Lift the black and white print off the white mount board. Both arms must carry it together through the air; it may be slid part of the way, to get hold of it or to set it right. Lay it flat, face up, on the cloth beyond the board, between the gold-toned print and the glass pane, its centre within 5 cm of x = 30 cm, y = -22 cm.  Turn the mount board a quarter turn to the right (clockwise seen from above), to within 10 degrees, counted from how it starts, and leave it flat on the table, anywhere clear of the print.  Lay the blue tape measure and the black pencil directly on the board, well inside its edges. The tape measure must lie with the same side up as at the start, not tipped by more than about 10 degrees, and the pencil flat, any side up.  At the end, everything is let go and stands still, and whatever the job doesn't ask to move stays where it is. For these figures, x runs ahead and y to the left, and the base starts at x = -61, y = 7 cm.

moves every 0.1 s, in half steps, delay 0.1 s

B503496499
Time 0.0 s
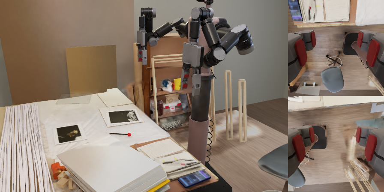C520 R495627803500600501471499596105e511573830 L561621598498600499466501594105e591569586 E500552

R501500496 B507493500
R501500496 B510489500
B513487500
B514486500
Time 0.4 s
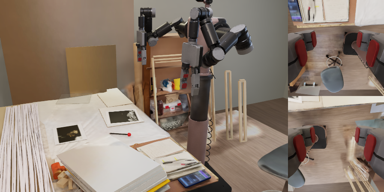C520 R493627804500600501470499596105e509573831 L559621599498600499466501594104e589569587 E500552

B515486500
B515487500
B514487500
B514487500
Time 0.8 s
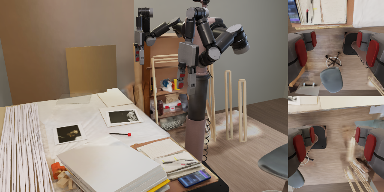C520 R488627806500600501470499596104e505573833 L554621601498600499466501594104e585569589 E500552

R501500498500500500505 B514486500
B514486500
B514486500
B514486500
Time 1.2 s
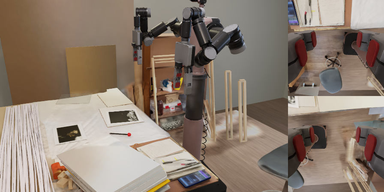C520 R484627809500600501471499596105e500573835 L550621603498600499466501594104e580569592 E500552

B514487500
B514487500
B514487500
B514486500
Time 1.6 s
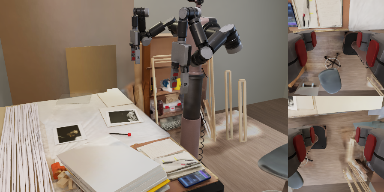C520 R479627811500600501471499596106e496573838 L545621605498600499466501594104e576569594 E500552

B514486500
B515486500
B515486500
B515486500
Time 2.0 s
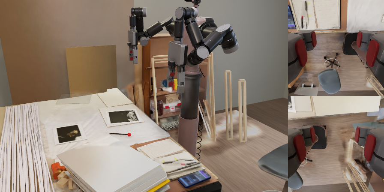C520 R475627813500600501470499596105e491573840 L541621608498600499466501594104e571569596 E500552

B514486500
B514487500
B514487500
B514487500
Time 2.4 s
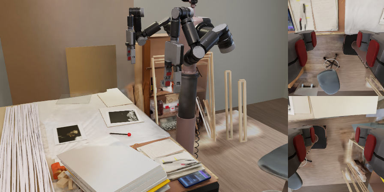C520 R470627815500600501470499596106e486573842 L536621610498600499466501594104e566569598 E500552

B514486500
B514486500
B514486500
B514486500
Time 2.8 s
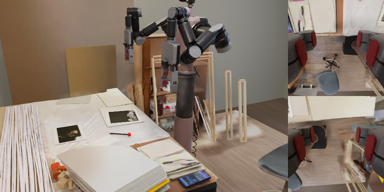C520 R466627818500600501470499596105e482573844 L532621612498600499466501594104e562569601 E500552

B514487500
B515487500
B515487500
B515486500
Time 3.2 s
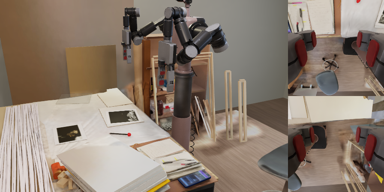C520 R461627820500600501470499596105e477573846 L527621614498600499466501594104e557569603 E500552

B514486500
B514486500
B514486500
B514486500
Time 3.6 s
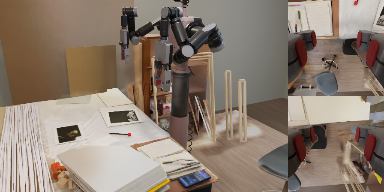C520 R456627822500600501470499596106e473573849 L523621617498600499466501594104e553569605 E500552

B514486500
B514487500
B514487500
B514487500
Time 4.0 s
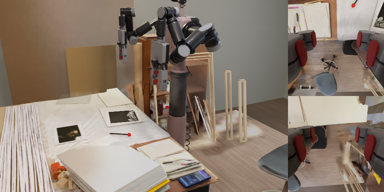C520 R452627824500600501470499596105e468573851 L518621619498600499466501594104e548569607 E500552

B514486500
B515486500
B515486500
B515486500
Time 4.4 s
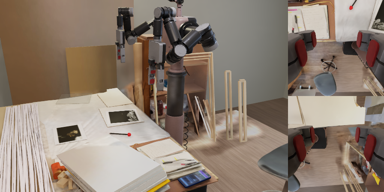C520 R447627827500600501470499596106e464573853 L513621621498600499466501594104e544569609 E500552

B514486500
B514486500
B514487500
B514487500
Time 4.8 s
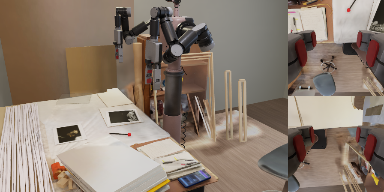C520 R443627829500600501470499596105e459573855 L509621623498600499466501594104e539569612 E500552

B514487500
B514486500
B514486500
B514486500
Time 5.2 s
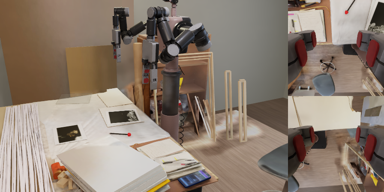C520 R438627831500600501470499596106e454573858 L504621626498600499466501594104e535569614 E500552

B514486500
B514487500
B515487500
B515487500
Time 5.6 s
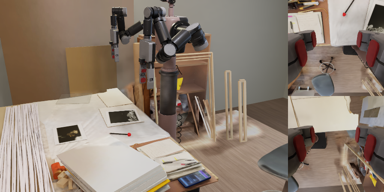C520 R434627833500600501470499596105e450573860 L500621628498600499466501594104e530569616 E500552

B515486500
B514486500
B514486500
B510490500
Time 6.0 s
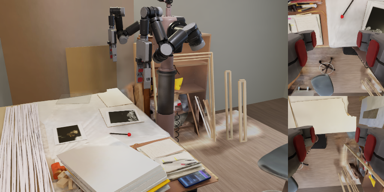C520 R429627835500600501470499596105e445573862 L495621630498600499466501594104e526569618 E500552

B507494500
B504497500
hold
hold
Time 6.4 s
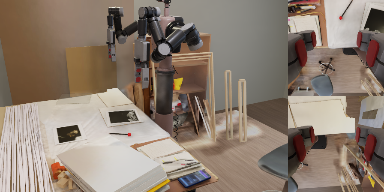C520 R427627837500600501470499596105e443573863 L493621631498600499466501594104e523569620 E500552

hold
hold
hold
hold
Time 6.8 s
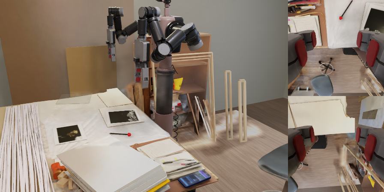C520 R427627837500600501470499596105e443573863 L493621631498600499466501594104e523569620 E500552

hold
hold
hold
hold
hold
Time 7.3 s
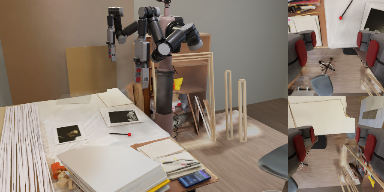C520 R427627837500600501470499596105e443573863 L493621631498600499466501594104e523569620 E500552

hold
hold
hold
hold
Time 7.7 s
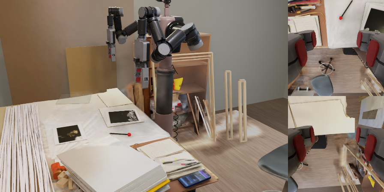C520 R427627837500600501470499596105e443573863 L493621631498600499466501594104e523569620 E500552

hold
hold
hold
hold
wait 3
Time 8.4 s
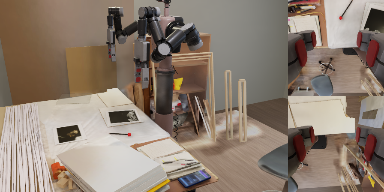C520 R427627837500600501470499596105e443573863 L493621631498600499466501594104e523569620 E500552

hold
hold
hold
hold
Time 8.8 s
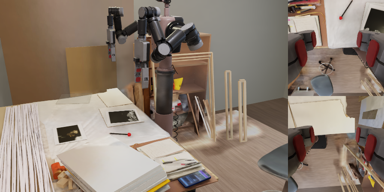C520 R427627837500600501470499596106e443573863 L493621631498600499466501594104e523569620 E500552

hold
hold
hold
hold
hold
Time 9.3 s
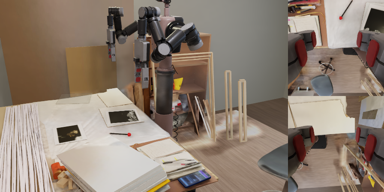C520 R427627837500600501470499596105e443573863 L493621631498600499466501594104e523569620 E500552

hold
hold
hold
hold
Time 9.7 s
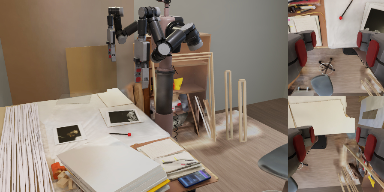C520 R427627837500600501470499596106e443573863 L493621631498600499466501594104e523569620 E500552

hold
hold
hold
hold
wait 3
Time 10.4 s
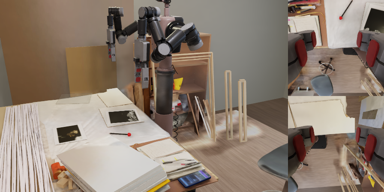C520 R427627837500600501470499596105e443573863 L493621631498600499466501594104e523569620 E500552

hold
hold
hold
hold
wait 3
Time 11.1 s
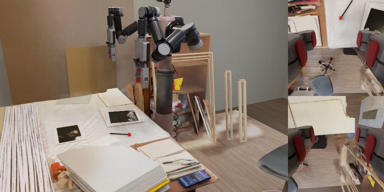C520 R427627837500600501470499596105e443573863 L493621631498600499466501594104e523569620 E500552

hold
hold
hold
hold
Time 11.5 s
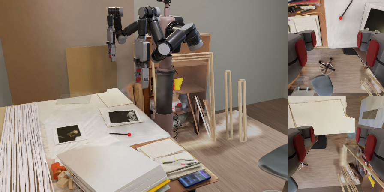C520 R427627837500600501470499596105e443573863 L493621631498600499466501594104e523569620 E500552

hold
hold
hold
hold
R494508487494504500460 L489510509503498503460
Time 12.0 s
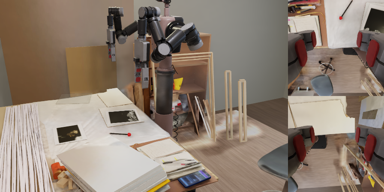C520 R427627837500600501470499596106e443573864 L493621631498600499466501594104e523569619 E500552

R487516475487506500460 L478518516508496507460
R476532452477512501479e515522543 L456534532517490512496e530524480
R470546433466518499489e524542548 L437550544522486516477e536540480
R465566423460522499523 L427568549528484518522
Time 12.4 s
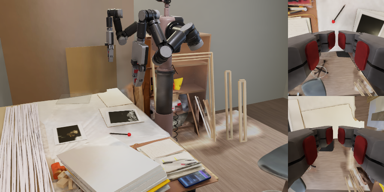C520 R423631827500599487477513596032e446578868 L485626637490599508461489591031e527574618 E500552

R464578406454524499500 L418578563533482521500
R476590408454524499506 L420586568533480521506
R485596406456522500500 L424590570531482521500
R504596406458522499500 L434594577531482521505
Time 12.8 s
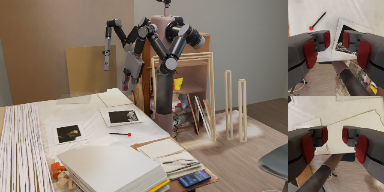C520 R416648807494589455492545589039e460598872 L467642650472592527454462580041e536592622 E500552

R521594406461522497508 L444594585531482521500
R537586401463520498500 L455592597531482521500
R549578396463518498500 L463588604532482519508
R554568389465518497505 L465584611534484520500
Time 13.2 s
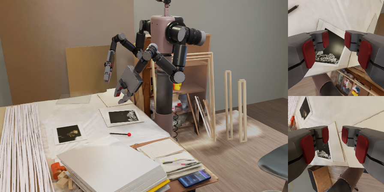C520 R419665785485572432504569572040e486618867 L453661669452577542453438563041e551613637 E500552

R553562385465518497500e635528429 L463580612534484520506
R544564382469514498500 L458582606530484518500e556532618
R534570385472514497500 L449582601528484518500e532518601
R520572395478512497507 L447582590525486515507
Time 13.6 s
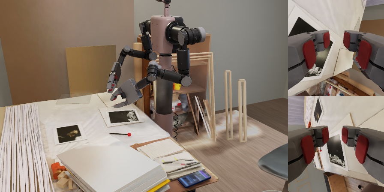C520 R427679761475554419511584553041e511624855 L442676691436557550460418541042e565623659 E500552

R515578406482508496500e495502496 L451582578522488511500
R509566429488504498500e468504525 L462572557515492507505
R509564459496502499506 L473562537509494503500
R503542480 L484540518506496502500
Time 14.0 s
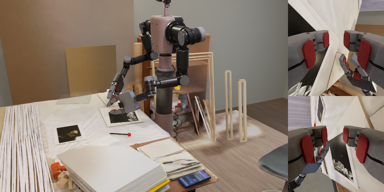C520 R429693743471544415515590541044e510624854 L433693706428546552464411527040e563624666 E500552

R506532496e452498549 L496526507502498501508
R500528500e435492556 L499526502
R503536503502498501506 L498530499
R501534504 L500528500
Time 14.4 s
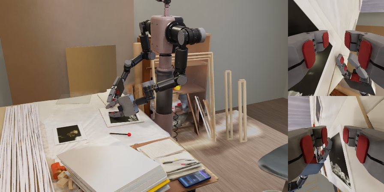C520 R430699741471544415515590541043e499624863 L432699708427544552464410526044e559623665 E500552

R502528501e464508520 L498524499
R502516501497498501505e485514512 L501514498e501518498
R502510501 L500508500
R500502500
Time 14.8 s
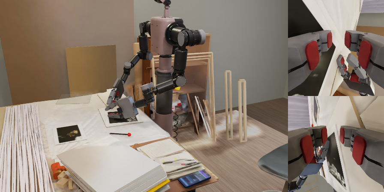C520 R429703741470544415515590541040e492624867 L431702707426543552465410525040e557625664 E500552

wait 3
R511502504500500500500 L511502504
R523502508 L523502508
R542504512 L543504516
R556504515e551506523 L556504523
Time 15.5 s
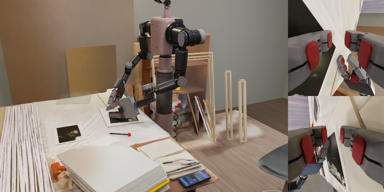C520 R432702742470543415515590541042e495624869 L433702708426543551465410526041e561625665 E500552

R547504511e542504518 L565504528
R533504509 L566504528
R516502503 L568506529
R506502500 L566504528
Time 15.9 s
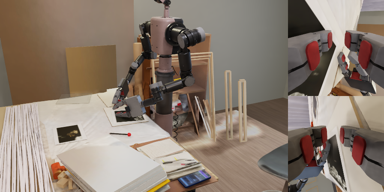C520 R440703744470543415515590541041e502625872 L446702713426543551465410526041e573626671 E500552

Re489498509 L566504528
Re486498510 L566504528
R504504501 L565504528
L563504525
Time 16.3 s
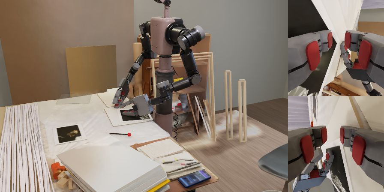C520 R440703744470543415516590540042e502625873 L459702719426543551465410526040e585625676 E500552

L548502520
L534504513
L516504508
L506502502
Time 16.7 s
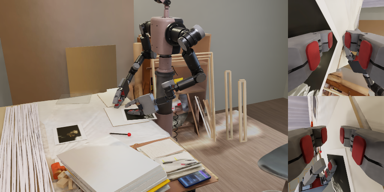C520 R440703744470543415516590540041e502625873 L467702723426543551465410526040e592622679 E500552

hold
hold
hold
L509502503
L516502508
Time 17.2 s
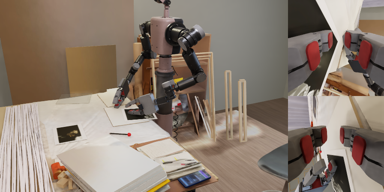C520 R440703744470543415516590540041e502625873 L468702723426543551465410526040e593622679 E500552

L520502509
L522502509
L513504504
L504504501
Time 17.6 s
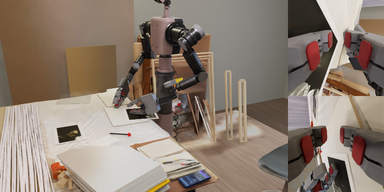C520 R440703744470543415516590540041e502625873 L471702724426543551465410526040e595621680 E500552

hold
hold
hold
R500490500 L502490501
R500478500 L502478501
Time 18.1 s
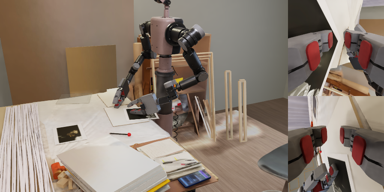C520 R441703745471544415515590541042e503625873 L472702725426543551465410526041e596621680 E500552

R499464502 L502464501
R500452500500500500505 L500452500
R507456511500500500540 L513466487500500500536
R516466520500498500540 L527482475500498500536
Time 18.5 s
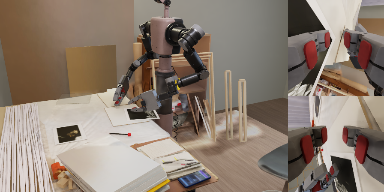C520 R441695745471544415514590542056e512625872 L473695725427544552464410526052e600618684 E500552

R548458535500496500540 L556482451500496500540
R571444547500494500525 L578474431500496500528
R597452543500492500509 L599476425501496498514
R616464537500492500500 L609480425501494498500
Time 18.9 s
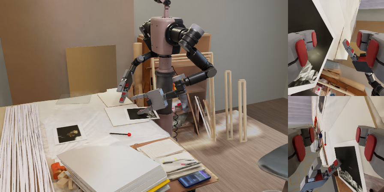C520 R452684752474544414513590542106e523621879 L486690714425543550464410524105e611612678 E500552

R629482524501494498500 L618488432501494498500
R635498513501494498500 L621494439501494498500
R638512504 L620506449499494497500
R637518499501496498500 L616516456499494497500
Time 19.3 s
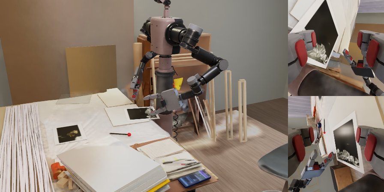C520 R479681757478544413511590543106e540612886 L509686700423543547463410522106e625600671 E500552

R630528495501494498500e529468522 L583542471501494498500
R621536492e511482518 L552564482e476530509
R592554490 L520574492
R564572492501496498500 L500584494
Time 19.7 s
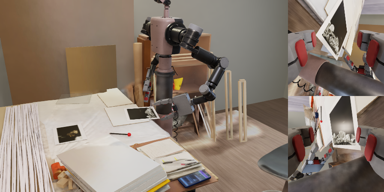C520 R504688755481544412510590543106e546607889 L526696696422544545462410522106e625599672 E500552

R525582496e444544492 L494562500
R507586498 L492540499
R498564499 L496518499
R501542498 L499504497
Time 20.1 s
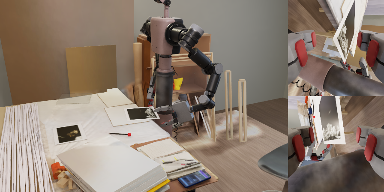C520 R509704754481545412509590544106e537614886 L526708696422544545461410521106e617608670 E500552

R499518497
R500504500
hold
hold
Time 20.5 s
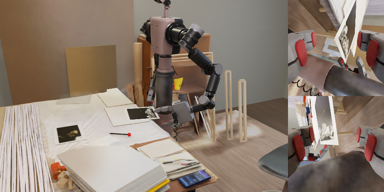C520 R509708754482545412509589544106e533617885 L526708696422544545461410521106e616608670 E500552

hold
R501506485500500500484 L480508521500498500487
R501512473500500500484 L463514542500500500487
R495512463498500499483 L455512542499500502479
R491512457500500500476 L455510529499500502476
R492510466499500502478e507510465 L466508520500500500481
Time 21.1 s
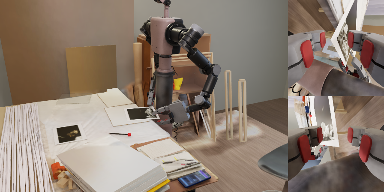C520 R509710749482545412509590543065e533619880 L519711702422544544462410522065e614610673 E500552

R492504479498500499482 L477506513502500501476
R497506489500500500494 L487504506502500501482
R496502492500500500481 L492502504500500500492
R499500496500500500492 L495500503500500500496
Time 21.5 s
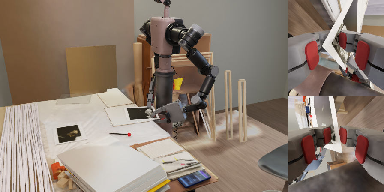C520 R508711744482544412510590543021e533620876 L513711704421543544463410521023e612612674 E500552

R499498497 L497502508501498498490e501498511
R501498498 L499494504
R502498501500500500495 L501494503500500500496
R500498500 L500498500501500498494
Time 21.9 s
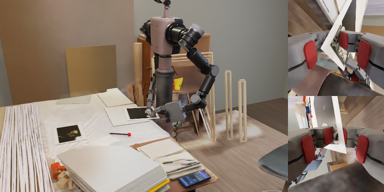C520 R508710743482544412510590542011e534620875 L513710704421543544463410522013e612611675 E500552

R500498500501500503505 L500498500503500499506
R500490500 L500490500
R500482500500500500506 L500482500
R498464499 L500464500
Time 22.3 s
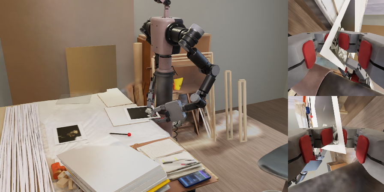C520 R508709744481544412510590543007e536619875 L513709705422543544462410522008e614610675 E500552

R496450499500500500505 L498450499
R475450492500500500505 L478448491
R455454483 L458454482
R466472487 L472474491e503498505
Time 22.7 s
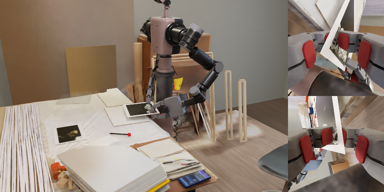C520 R505699742482544412510590543008e542616877 L510699703422544544462410521008e619606676 E500552

R491492497 L494492500e498500512
hold
hold
hold
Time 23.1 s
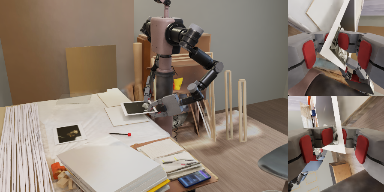C520 R502697741481544412511590542007e543616875 L507697702422543544462410522008e619606676 E500552

R485502501 L485500501
R470502501 L470500501
R441500501500504500500 L440500503
R417498504 L418500505
R391498504499506502500 L392494507
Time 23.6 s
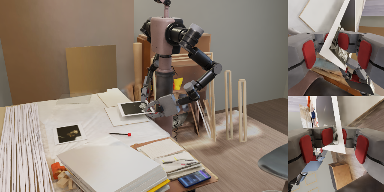C520 R493697741481544412511590543007e539618875 L499698702422544544461410521009e615609676 E500552

R376500505499508502500 L377496508
R372500506499508502500 L368494509e417550515
R370498505501506503500 L369494507e406546522
R370498505501506503500 L368494505
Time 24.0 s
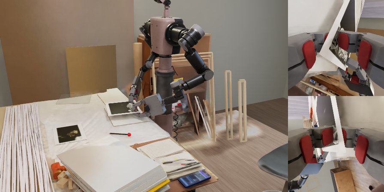C520 R468697742476544413513590542007e525623874 L474698703422544544461410521008e601619676 E500552

R370498505499506502500 L367496507
R372500506500506500500 L369496507
R370500505502506501500 L367494507
R370498505501506503500 L367494507
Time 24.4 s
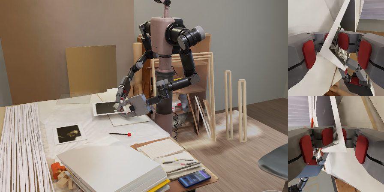C520 R442698744472544415515590542007e505624873 L447698704422544544461410522008e578625676 E500552

R369498507499506502500 L368492505499498502500
R371500508500506500500 L370492505
R368502509502506501500e344432476 L369494507
R371500508503506503500e371432451 L372494506
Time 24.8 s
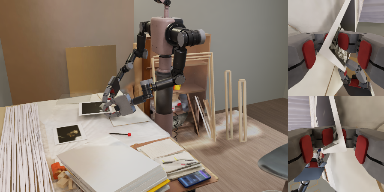C520 R415698745468544416519590540007e478618871 L420698705421544543461410521008e553623672 E500552

R375500507503504505500 L375494503
R399502505503504499500 L397498500499500496500
R421510503503502497500 L418500500499496491500
R457506503 L456504500501500496500
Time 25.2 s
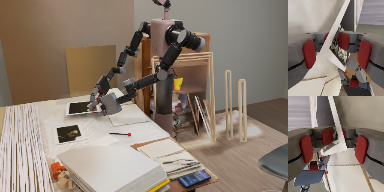C520 R391698746464545418522589540007e460612865 L397698706422546543459411521009e525613663 E500552

R480512502504500495500 L476504503504502495500e468500483
R485514499502502486500 L484516499502500486500
R487512500502500488500 L488510498500502487500
R496512501501498490500 L494508500499502489500
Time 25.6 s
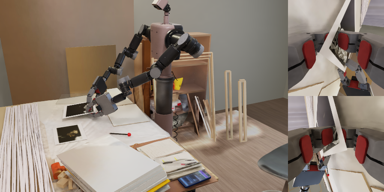C520 R386700746467549419529587540007e456615864 L392700707426551544452414519008e516610661 E500552

R500508500502498494500 L500510500501502492500
R497508501503500497500 L497504497501500496500
R500504500506498500524 L500502500497502497523
R501502503511494504524 L503502499493504496523
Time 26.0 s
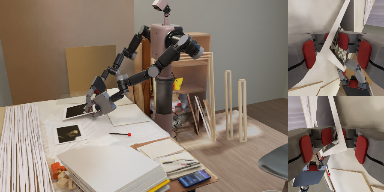C520 R386702747470552420532585543015e455614864 L391701707429555544448417520016e513608661 E500552

R502490507513494504533 L504492493489504496533
R503482511513494504524 L508482494488506498525
R503478516513492506534 L509470497492504497536
R504476520513492506525 L514472490492504497525
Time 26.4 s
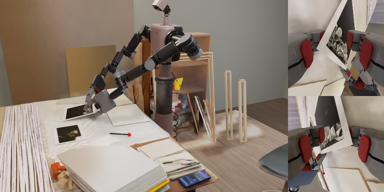C520 R387700748472558424527581552065e453611867 L393700705432560542447420528064e507596663 E500552

R506474525511496506535 L517470487494502498535
R507476530509496505526 L521472482494502498526
R510488533506496502509 L525482483498502499510
R509496537 L527492482
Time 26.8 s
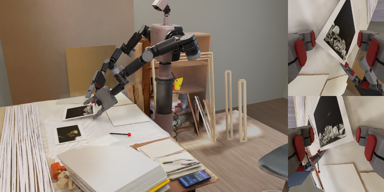C520 R389695753473563427523578559106e451606873 L398694703434563541447422533106e504583661 E500552

R510494533 L525492481
R511490529 L523486482
R505494516 L512490489
R501500504 L501498496
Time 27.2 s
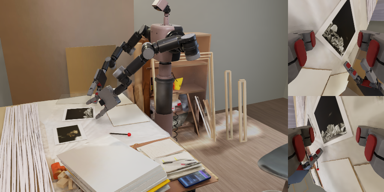C520 R391693759474563427522577559106e451604879 L403693699434563541447422533106e504578656 E500552

hold
hold
hold
hold
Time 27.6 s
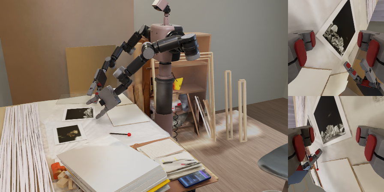C520 R391693760473563427522577559106e451603880 L403693699434563541446422533106e504577655 E500552

R500486500500500500460 L500486500498500499460
R499472502500500500460 L500472500498500499460
R513480487497498503484 L518478497499502502490
R527494477492498504476 L537492496501504503476
R559504454484496503500 L575500485503508503515
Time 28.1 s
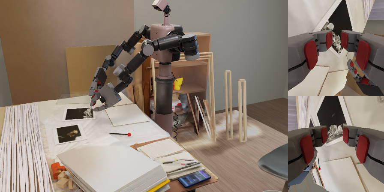C520 R392689759473562426522579558040e453604881 L406688700434562542448421534036e504572655 E500552

R582508437479496506508 L606500478505512504500
R597520429480496504500 L623502473507512504507
R601530430482496504500 L632504478504514506500
R577536445486498504506 L634504483506514506500
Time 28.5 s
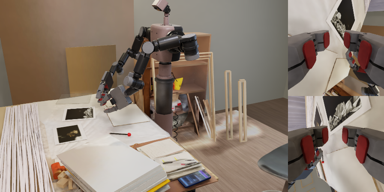C520 R409692745473550418515587548042e467621879 L428687697436557551455418536040e504571651 E500552

R557542460490498499500 L635506488507514504506
R530534478 L635510492507514504500e517546461
R511526493498502499506e534522473 L635512494507514504505e519558466
R501512498e520512485 L638518495505514504500
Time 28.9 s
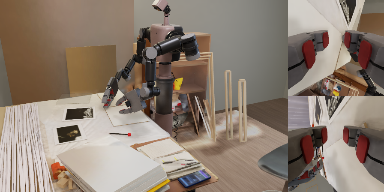C520 R419699738474545415513589543044e481633872 L456688696440551561464414536043e508578640 E500552

R501506498 L637518499504514506500
R500500500500500500505 L634520502507512504506
R500500500500500500505 L631522505507512504500
L604530505503510503505
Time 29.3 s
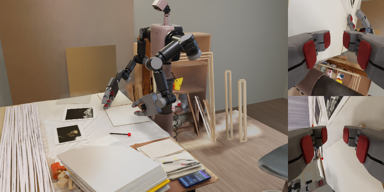C520 R419700738473545415513590542043e483634871 L484691696444546569471411536041e515591632 E500552

L577538502502508501500
R499500502500500500506 L539532502
L515526501502502501507
R500508500 L504522499
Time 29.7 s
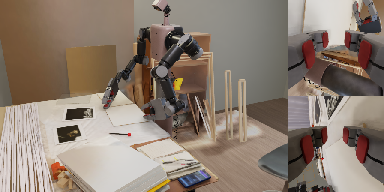C520 R419700738473545415513590542041e483634870 L498697697447544573474410536041e522602630 E500552

R500516500500500500506 L504522499500500500506
R500522500 L502522501
R500524500 L502522501
R500520500 L502518501501500498506
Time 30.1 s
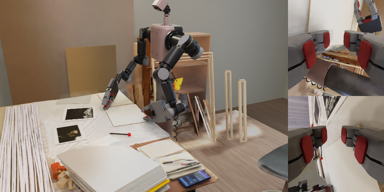C520 R419702738474544414513590542041e484635868 L498701697447543573475410536040e525606630 E500552

R499512502 L502512501
R500506500 L500506500
hold
hold
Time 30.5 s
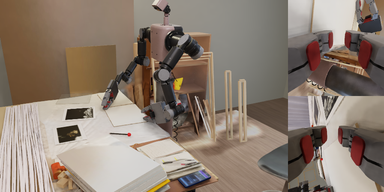C520 R419704737473543414514590541037e486636866 L498703697448543573475410535039e525607630 E500552

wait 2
R511500504 L498502487
R519500506 L496500473500496500500
R539500511 L492498449500492500500
R554500514 L488500429498492499500
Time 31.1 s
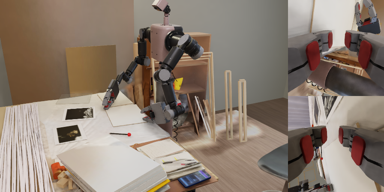C520 R421703738473543414514590541040e488636868 L497703693446543572474410534040e527607629 E500552

R565500515500502500500 L484500423497492501500
R568500516 L478498421500490500500
R571502515501502498500 L472500425500488500500
R571502515 L468502432498488499500
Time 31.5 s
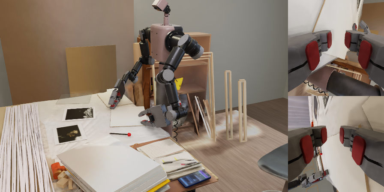C520 R434703741472543414514590541041e499637873 L493702677441543568472410533042e531606623 E500552

R571502513500502500500 L463502441500490500500
R570502513 L457500446500490500500
R570502511501504498500 L452500454500490500500
R571502509 L448500459500490500500
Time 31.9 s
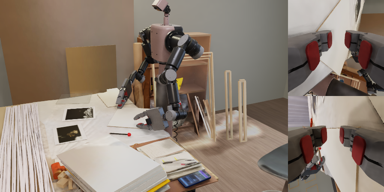C520 R449703743471543415515590541041e513637876 L485702665435543563469410530041e534606620 E500552

R570502506 L444500466499488502500
R568502506 L441500474499488502500
R564502505500504500500 L438500483500490500500
R563502502 L434500489500490500500
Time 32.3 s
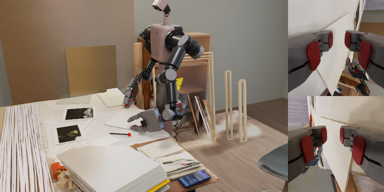C520 R463703744470544415515590541041e528635876 L474703658430544557466410528039e534605620 E500552

R559502501e566478484 L434500495500490500500
R553502499 L436498502500490500500
R540502499 L452498505500492500500
R525502500500502500500 L469500504
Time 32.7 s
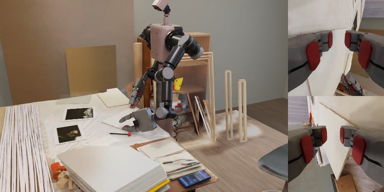C520 R474703743469543415516590540042e541631871 L460703657426544552465410526041e530603622 E500552

R512502502 L485500501
R504502501
hold
hold
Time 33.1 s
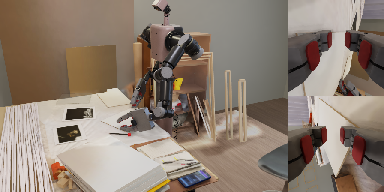C520 R476702743468543416516590540042e545629869 L457702657426543551465410525041e528602623 E500552

R508500501 L491500503500498500500
R515502501 L481500506500496500500
R528502499501502498500 L460500518500492500500
R539502498 L445500526500490500500
R546502496 L435498537500490500500
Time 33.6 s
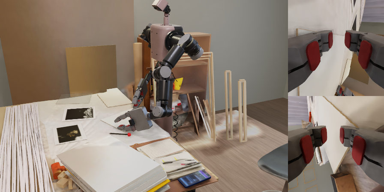C520 R480703743468543416516590540042e549627867 L451703659424544547463410524040e526601626 E500552

R544502496 L429498542500490500500
R539502492 L428498552502494501500
R535502491 L428498556502496501500
R530502491 L434500558
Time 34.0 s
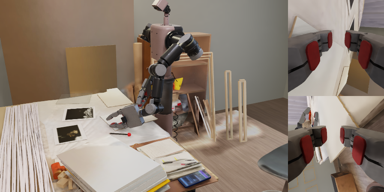C520 R489703741468543416516590540042e556622862 L436703668421544543462410522041e520600632 E500552

R526502492 L438498559
R517502493 L456498544
R510502495 L470498532
R505502497 L487500515
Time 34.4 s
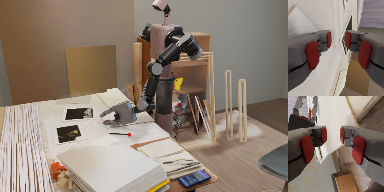C520 R493703739467543416517590540042e560619858 L425702678420543542462410521042e516600639 E500552

L496500505
hold
hold
hold
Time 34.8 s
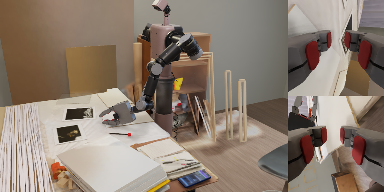C520 R493703739467543416517590540042e560619858 L423702679420543542462410521042e515599639 E500552

hold
R501492503 L500490500
R501480503 L500480500
R502466501 L500466500
R500456500 L500456500
R490470511 L503466480492504497500
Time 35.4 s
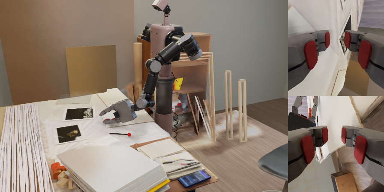C520 R493698740467544417517590541039e560618862 L424698679421544542461410520044e513594639 E500552

R478488522500500500506 L507480460485508493500
R452490543 L516478421473514487506
R432484559 L524470390464520482500
R420480570 L528464370459524478540
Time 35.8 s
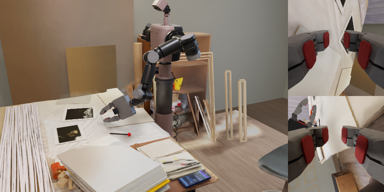C520 R486695747467545417517590541040e554620873 L427693668428556542457417536040e509580639 E500552

R417478572504498501500 L529466362455526477540
R417482573 L529474362453528478539
R417480573 L533484361451528477528
R417482573502498501540 L536488360453528476512
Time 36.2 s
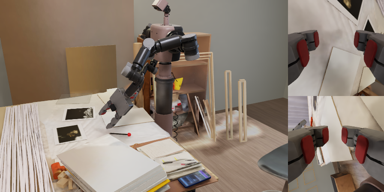C520 R469691762467546418518589543041e535623893 L434687639447579531453442567099e505565646 E500552

R422484571504498501540 L535490362454528474500
R436488559502500501540 L535490362453526476500
R450492549502500501527 L535490364453526476500
R464496539502500501510 L528500383461522479500
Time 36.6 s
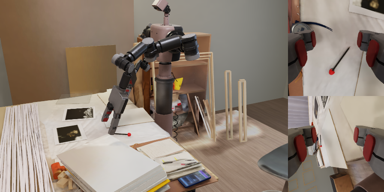C520 R454688776468547418517588544102e522618905 L442685611467594510462477590106e504564647 E500552

R472500535 L524510403468520483500e509512473
R475500532 L515516444482512490500
R473500529e480484516 L505518478493504496500
R482500522e481488513 L504512493
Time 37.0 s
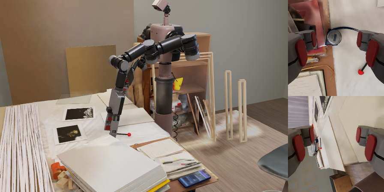C520 R447687783467547418517588544106e519615908 L446687594478597494471499596106e505566643 E500552

R491500514
R496500507
hold
hold
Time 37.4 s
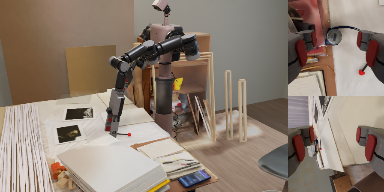C520 R445688785468548418517588544106e517613909 L446688594478597494471499596106e505567642 E500552

hold
L503506499501508498470
L508512496501516498470
L509528491501520496505
L509540491502522494500
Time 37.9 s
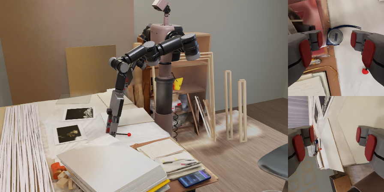C520 R445688785468548418517588544106e517613909 L447689593479598496479500598073e507569639 E500552

L505554491499516496500
L498562493499508497500e535568453
L496554499
R503504499 L495548496e512572489
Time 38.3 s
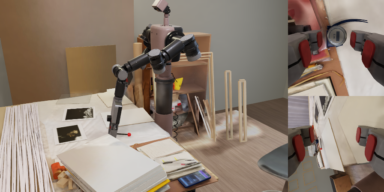C520 R445687785468547418517588544106e516614910 L447700592481598497489501599073e514579626 E500552

L494530500e508560494
R501494498 L495516503
R501488498 L496508501502500501460
R503486497e497490501 L498506499502500501460
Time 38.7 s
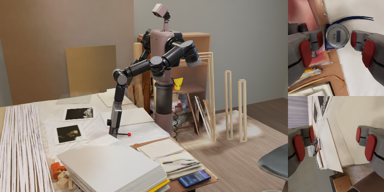C520 R445690785468548418517588544106e514618914 L447705591481598498489500599064e515588625 E500552

R501480496e500484500 L498500499500500500460
R499480497e498482499 L501500498501500498478
R501486498e501484498 L500502500501500498481
Re505488491 L493506508502498501481e503486499
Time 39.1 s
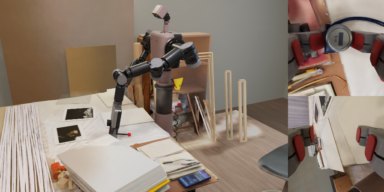C520 R445688785468548418517588544106e513619915 L447706590482598497489501599027e515591625 E500552

R500492500e505482491 L502500507503500499481e498468499
R498494499e506482487 L508490503e503478499
R500496500e509478486 L501480509e506476496
R500494500e509474484 L497456501e509462491
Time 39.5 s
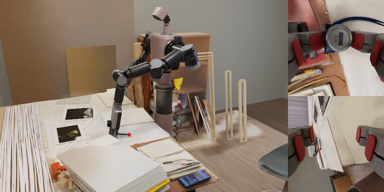C520 R445689785468548418518588544106e513620915 L448706591482598498489500599027e515591625 E500552

R500490500e507472485 L500440500e514456484
R500490500e506476489 L497436501e524466472
Re503486492 L501438498
R501506498e503494492 L499464497e523488474
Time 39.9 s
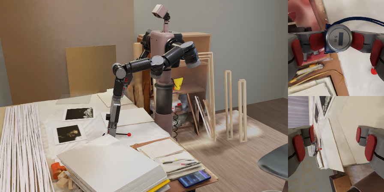C520 R445687785468547418517588544106e514617915 L446695592482598499489499599027e517587623 E500552

R500508500e503496491 L501486496e516492484
R500506500 L501492498e510494489
R500506500 L501492498
L501492498
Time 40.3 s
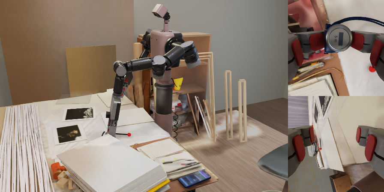C520 R445687785468548418518588544106e514617914 L446693592482598498489500599027e519586620 E500552

L499492497
L498494499
L500496500e506498494
Le506500494
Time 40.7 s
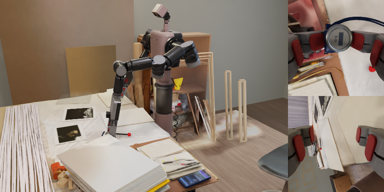C520 R445688785468548418518588544106e514617914 L447693591482598498488499599027e519586621 E500552

Le509504492
Le507504492
Le507502492
Le508502490
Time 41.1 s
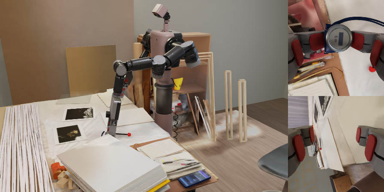C520 R445688785468548418518588544106e514617914 L446692591481598498488500599027e519586620 E500552

Le508502490
L499500521e524524478
L498500544500504500490e533536471
L498500583500508500490
L498500613498508499490
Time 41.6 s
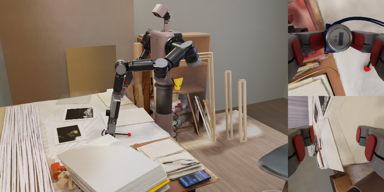C520 R445688785468548418518588544106e514617914 L445692599481598499490499599027e522591618 E500552

L499502630498512499490
L494500637500512500490
L494498639500510500490e480546534
L492498643499512502490e471552549
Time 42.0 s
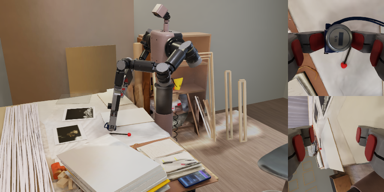C520 R445688785468548418518588544106e514617914 L445692626482598499496500600027e523597618 E500552

L489498646501510503490
L492498645500510500490
L492498645500512500490
L490496644501512503490e463536593
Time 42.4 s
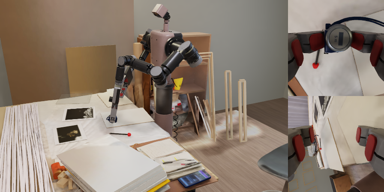C520 R445688785468548418518588544106e514617914 L444692656482598501503500600027e516605630 E500552

L492504632499510502490e468542601
L495512629502508501490
L495532585
L496550549e506540553
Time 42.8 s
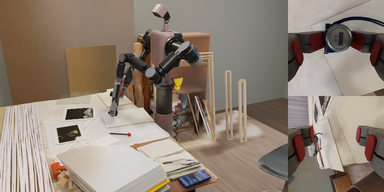C520 R445688785468548418518588544106e514617914 L442694683481598502511500599027e510611647 E500552

L500550519e513544542
L503542511
L500524500
L499510497
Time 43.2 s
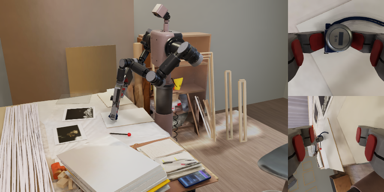C520 R445688785468548418518588544106e514617914 L442704687481598502511500599027e511618654 E500552

L498502499500502500540e507516523
L498498499500502500540e508518528
L501500503503498499540
L500500500500498500521
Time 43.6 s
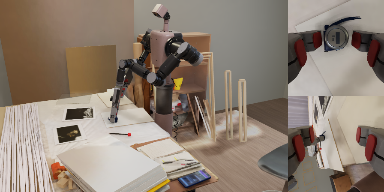C520 R445688785468548418518588544106e514617914 L442704687481598502512500599062e512620657 E500552

L499500497500500500523
L501500498500500500508
hold
L500500500500500500506
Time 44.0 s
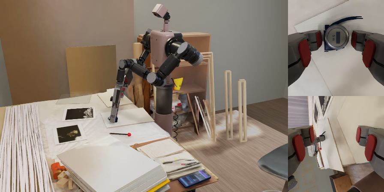C520 R445688785468548418518588544106e514617914 L442705687481598502512500599079e512620657 E500552

hold
L500498500500500500505
hold
hold
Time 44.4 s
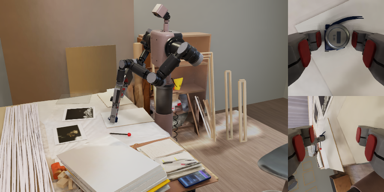C520 R445688785468548418518588544106e514617914 L442705687481598502512500599079e513620657 E500552

hold
hold
hold
hold
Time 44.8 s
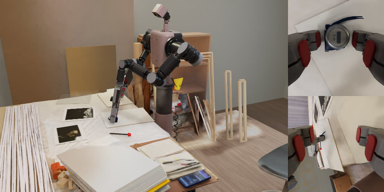C520 R445688785468548418518588544106e514617914 L442705687481598502512500599080e512620657 E500552

L500490500
L500480500
L500460500
L498442499
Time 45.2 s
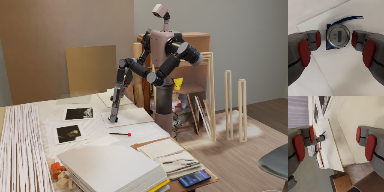C520 R445688785468548418518588544106e514617914 L443702686482598501512501599080e512620657 E500552

L500452494500500500530e494488506
L505466485500500500526e500498500
L521472450502504501510
L532470416501506503500
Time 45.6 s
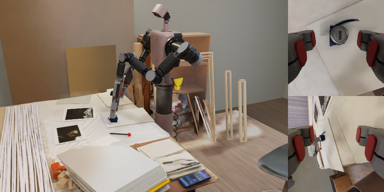C520 R445688785468548418518588544106e514617914 L444693684482598502513500599106e511618656 E500552

L547484385499506502500
L556494373499508502500
L565504368499508502500
L568506369501510503500
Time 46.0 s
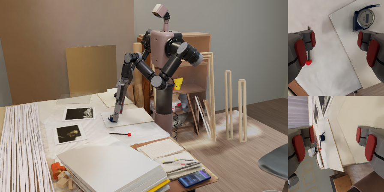C520 R445688786468548418518588544106e514617914 L453690660480598504519500598106e521622640 E500552

L572512376501508503500
L572514383499506502500
L555512415500506500500
L538508443e550496464
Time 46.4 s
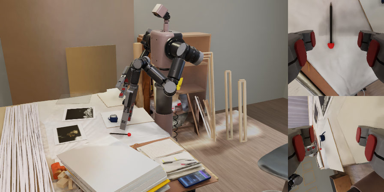C520 R445688786468548418518588544106e514617914 L468692636479598505526500597106e537625624 E500552

L519504475
L507502492
hold
hold
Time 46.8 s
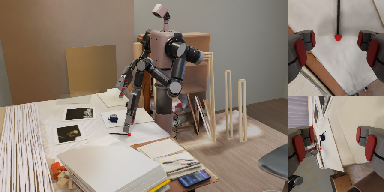C520 R445688785468548418518588544106e514617914 L472693630480598506526500597106e543625620 E500552

hold
L499504502499500497460
L499510502497500495460
L500524506497500491494
L499534508496498486480
L497542508497498489515
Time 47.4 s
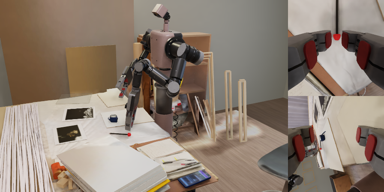C520 R445688785468548418518588544106e514617914 L473697632485599504526500597040e540625621 E500552

L496546507498500493500
L499540504499500497507
L499530502
L500518500
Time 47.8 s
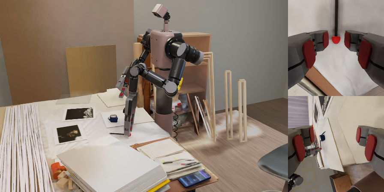C520 R445688785468548418518588544106e514617914 L471705633488599503525500597045e538626624 E500552

L500510500500500500506
L499504502500500500484
L500502500500500500488
L500502500
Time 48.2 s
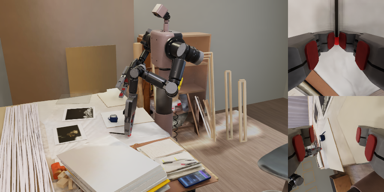C520 R445688785468548418518588544106e514617914 L471707633488599503525500597026e539627624 E500552

L500504500500500500485
L500504500500500500491
L500502500500500500505
L502502501
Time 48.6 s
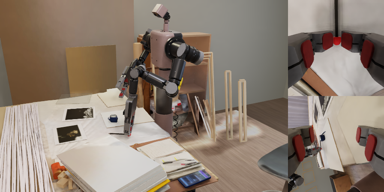C520 R445688785468548418518588544106e514617914 L471707633488599503525500597015e539627624 E500552

L500502500
L500492500
L501484498
L500466500
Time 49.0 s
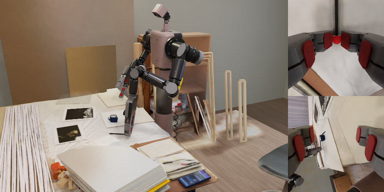C520 R445688785468548418518588544106e514617914 L472707633489599503525500597018e538627624 E500552

L498452499
L498450499
L498450499
L496470501
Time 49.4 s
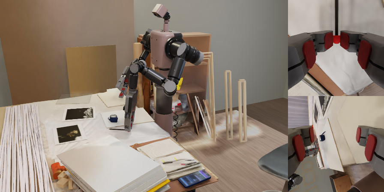C520 R445688785468548418518588544106e514617914 L472698633489599503526500597017e536624623 E500552

L496492501
hold
hold
L504498520500504500500
L506498538500508500500
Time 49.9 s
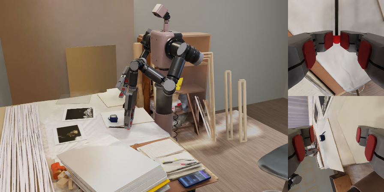C520 R445688785468548418518588544106e514617914 L471695633488599502526501597017e535623623 E500552

L513498576500514500500
L517496607500520500500
L519494626502524501500
L518494635502526501500
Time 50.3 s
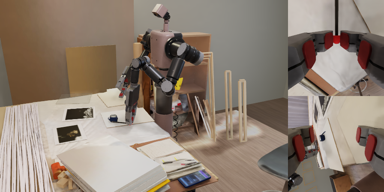C520 R445688785468548418518588544106e514617914 L474695651489599504537500593017e532626629 E500552

L520496637500526500500
L520494635500526500500
L518504622500524500500
L517516607500520500500
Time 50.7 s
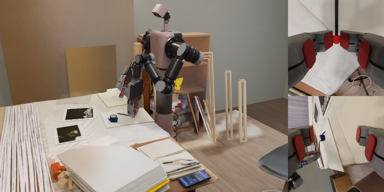C520 R445688785468548418518588544106e514617914 L478694678490599506553500585017e525630642 E500552

L513534570500512500500
L507550536500508500500e525536538
L504548512e531538534
L506538508
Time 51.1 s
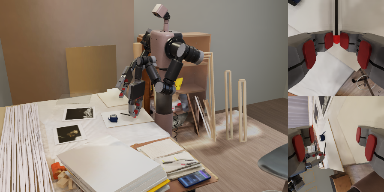C520 R445688785468548418518588544106e514617914 L480702691490599506560501580017e526634651 E500552

L502522501
L502512501
L500504500500500500526e512514527
L500500500500500500526e511516535
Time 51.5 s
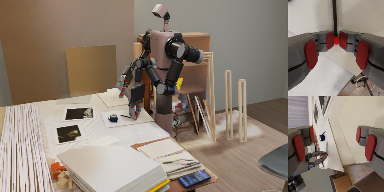C520 R445688785468548418518588544106e514617914 L480706691490599507560501580026e529637653 E500552

L503500505503498499509
hold
hold
L501500498500500500505
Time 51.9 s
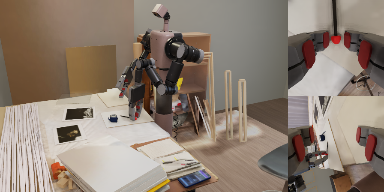C520 R445688785468548418518588544106e514617914 L480706691490599507560500580042e530639656 E500552

hold
L500500500500500500507
hold
hold
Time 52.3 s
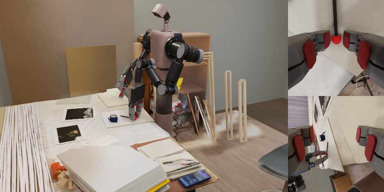C520 R445688785468548418518588544106e514617914 L480706691490599507560500580039e530639656 E500552

hold
hold
L500498500500500500507
hold
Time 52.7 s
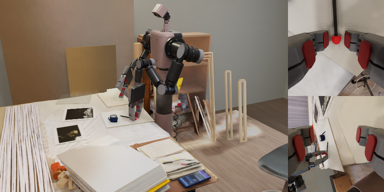C520 R445688785468548418518588544106e514617914 L480706691490599507560500580041e530639656 E500552

hold
L500500500500500500507
hold
hold
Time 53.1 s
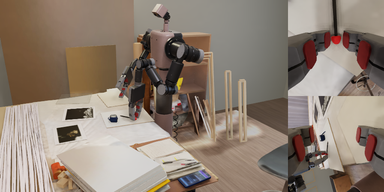C520 R445688785468548418518588544106e514617914 L480706691490599507560500580040e530639656 E500552

hold
hold
L500500500500500500508
hold
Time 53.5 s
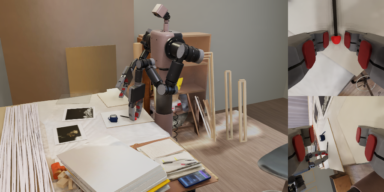C520 R445688785468548418518588544106e514617914 L480706691490599507560500580039e530639656 E500552

hold
hold
hold
L500498500500500500509
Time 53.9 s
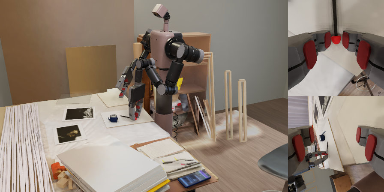C520 R445688785468548418518588544106e514617914 L480706691490599507560500580039e530639656 E500552

hold
L500490500
L500480500
L499466502
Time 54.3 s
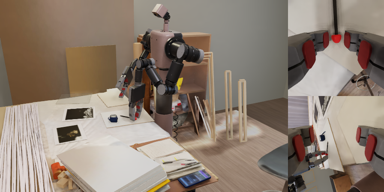C520 R445688785468548418518588544106e514617914 L481705691491599506560500580039e530639657 E500552

L497456501500500500507e483492532
L500462494500500500540e490496530
L504470489502498501540
L510458470500500500540
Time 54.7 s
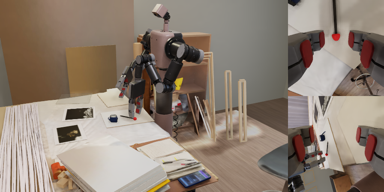C520 R445688785468548418518588544106e514617914 L481698690491599507560500580073e526637661 E500552

L514440458500500500526
L511434455501500503511
L511434453
L509450465
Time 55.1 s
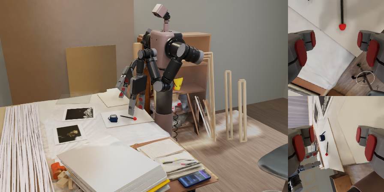C520 R445688785468548418518588544106e514617914 L484686681491599506560500580106e523634660 E500552

L504466480
L503484492
L499496497e496494488
Le498496487
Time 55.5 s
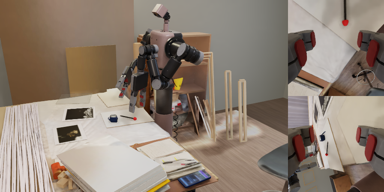C520 R445688785468548418518588544106e514617914 L485680677491599507560500580106e521631661 E500552

hold
hold
hold
hold
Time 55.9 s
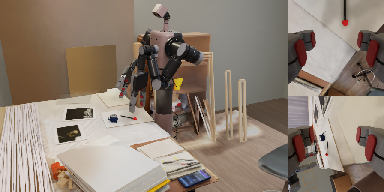C520 R445688785468548418518588544106e514617914 L485680677491599507560500580106e521631659 E500552

hold
hold
hold
hold
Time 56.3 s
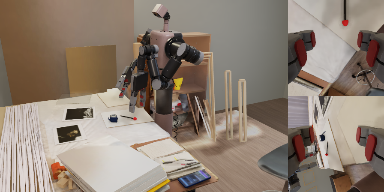C520 R445688785468548418518588544106e514617914 L485680677491599507560500580106e521631659 E500552

hold
hold
hold
hold
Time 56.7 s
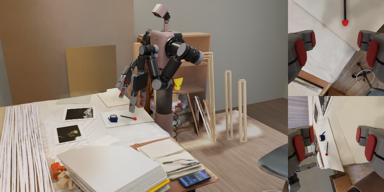C520 R445688785468548418518588544106e514617914 L485680677491599507560500580106e521631659 E500552

hold
hold
hold
hold
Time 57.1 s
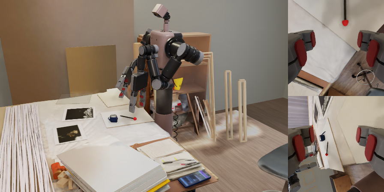C520 R445688785468548418518588544106e514617914 L485680677491599507560500580106e521631659 E500552

done
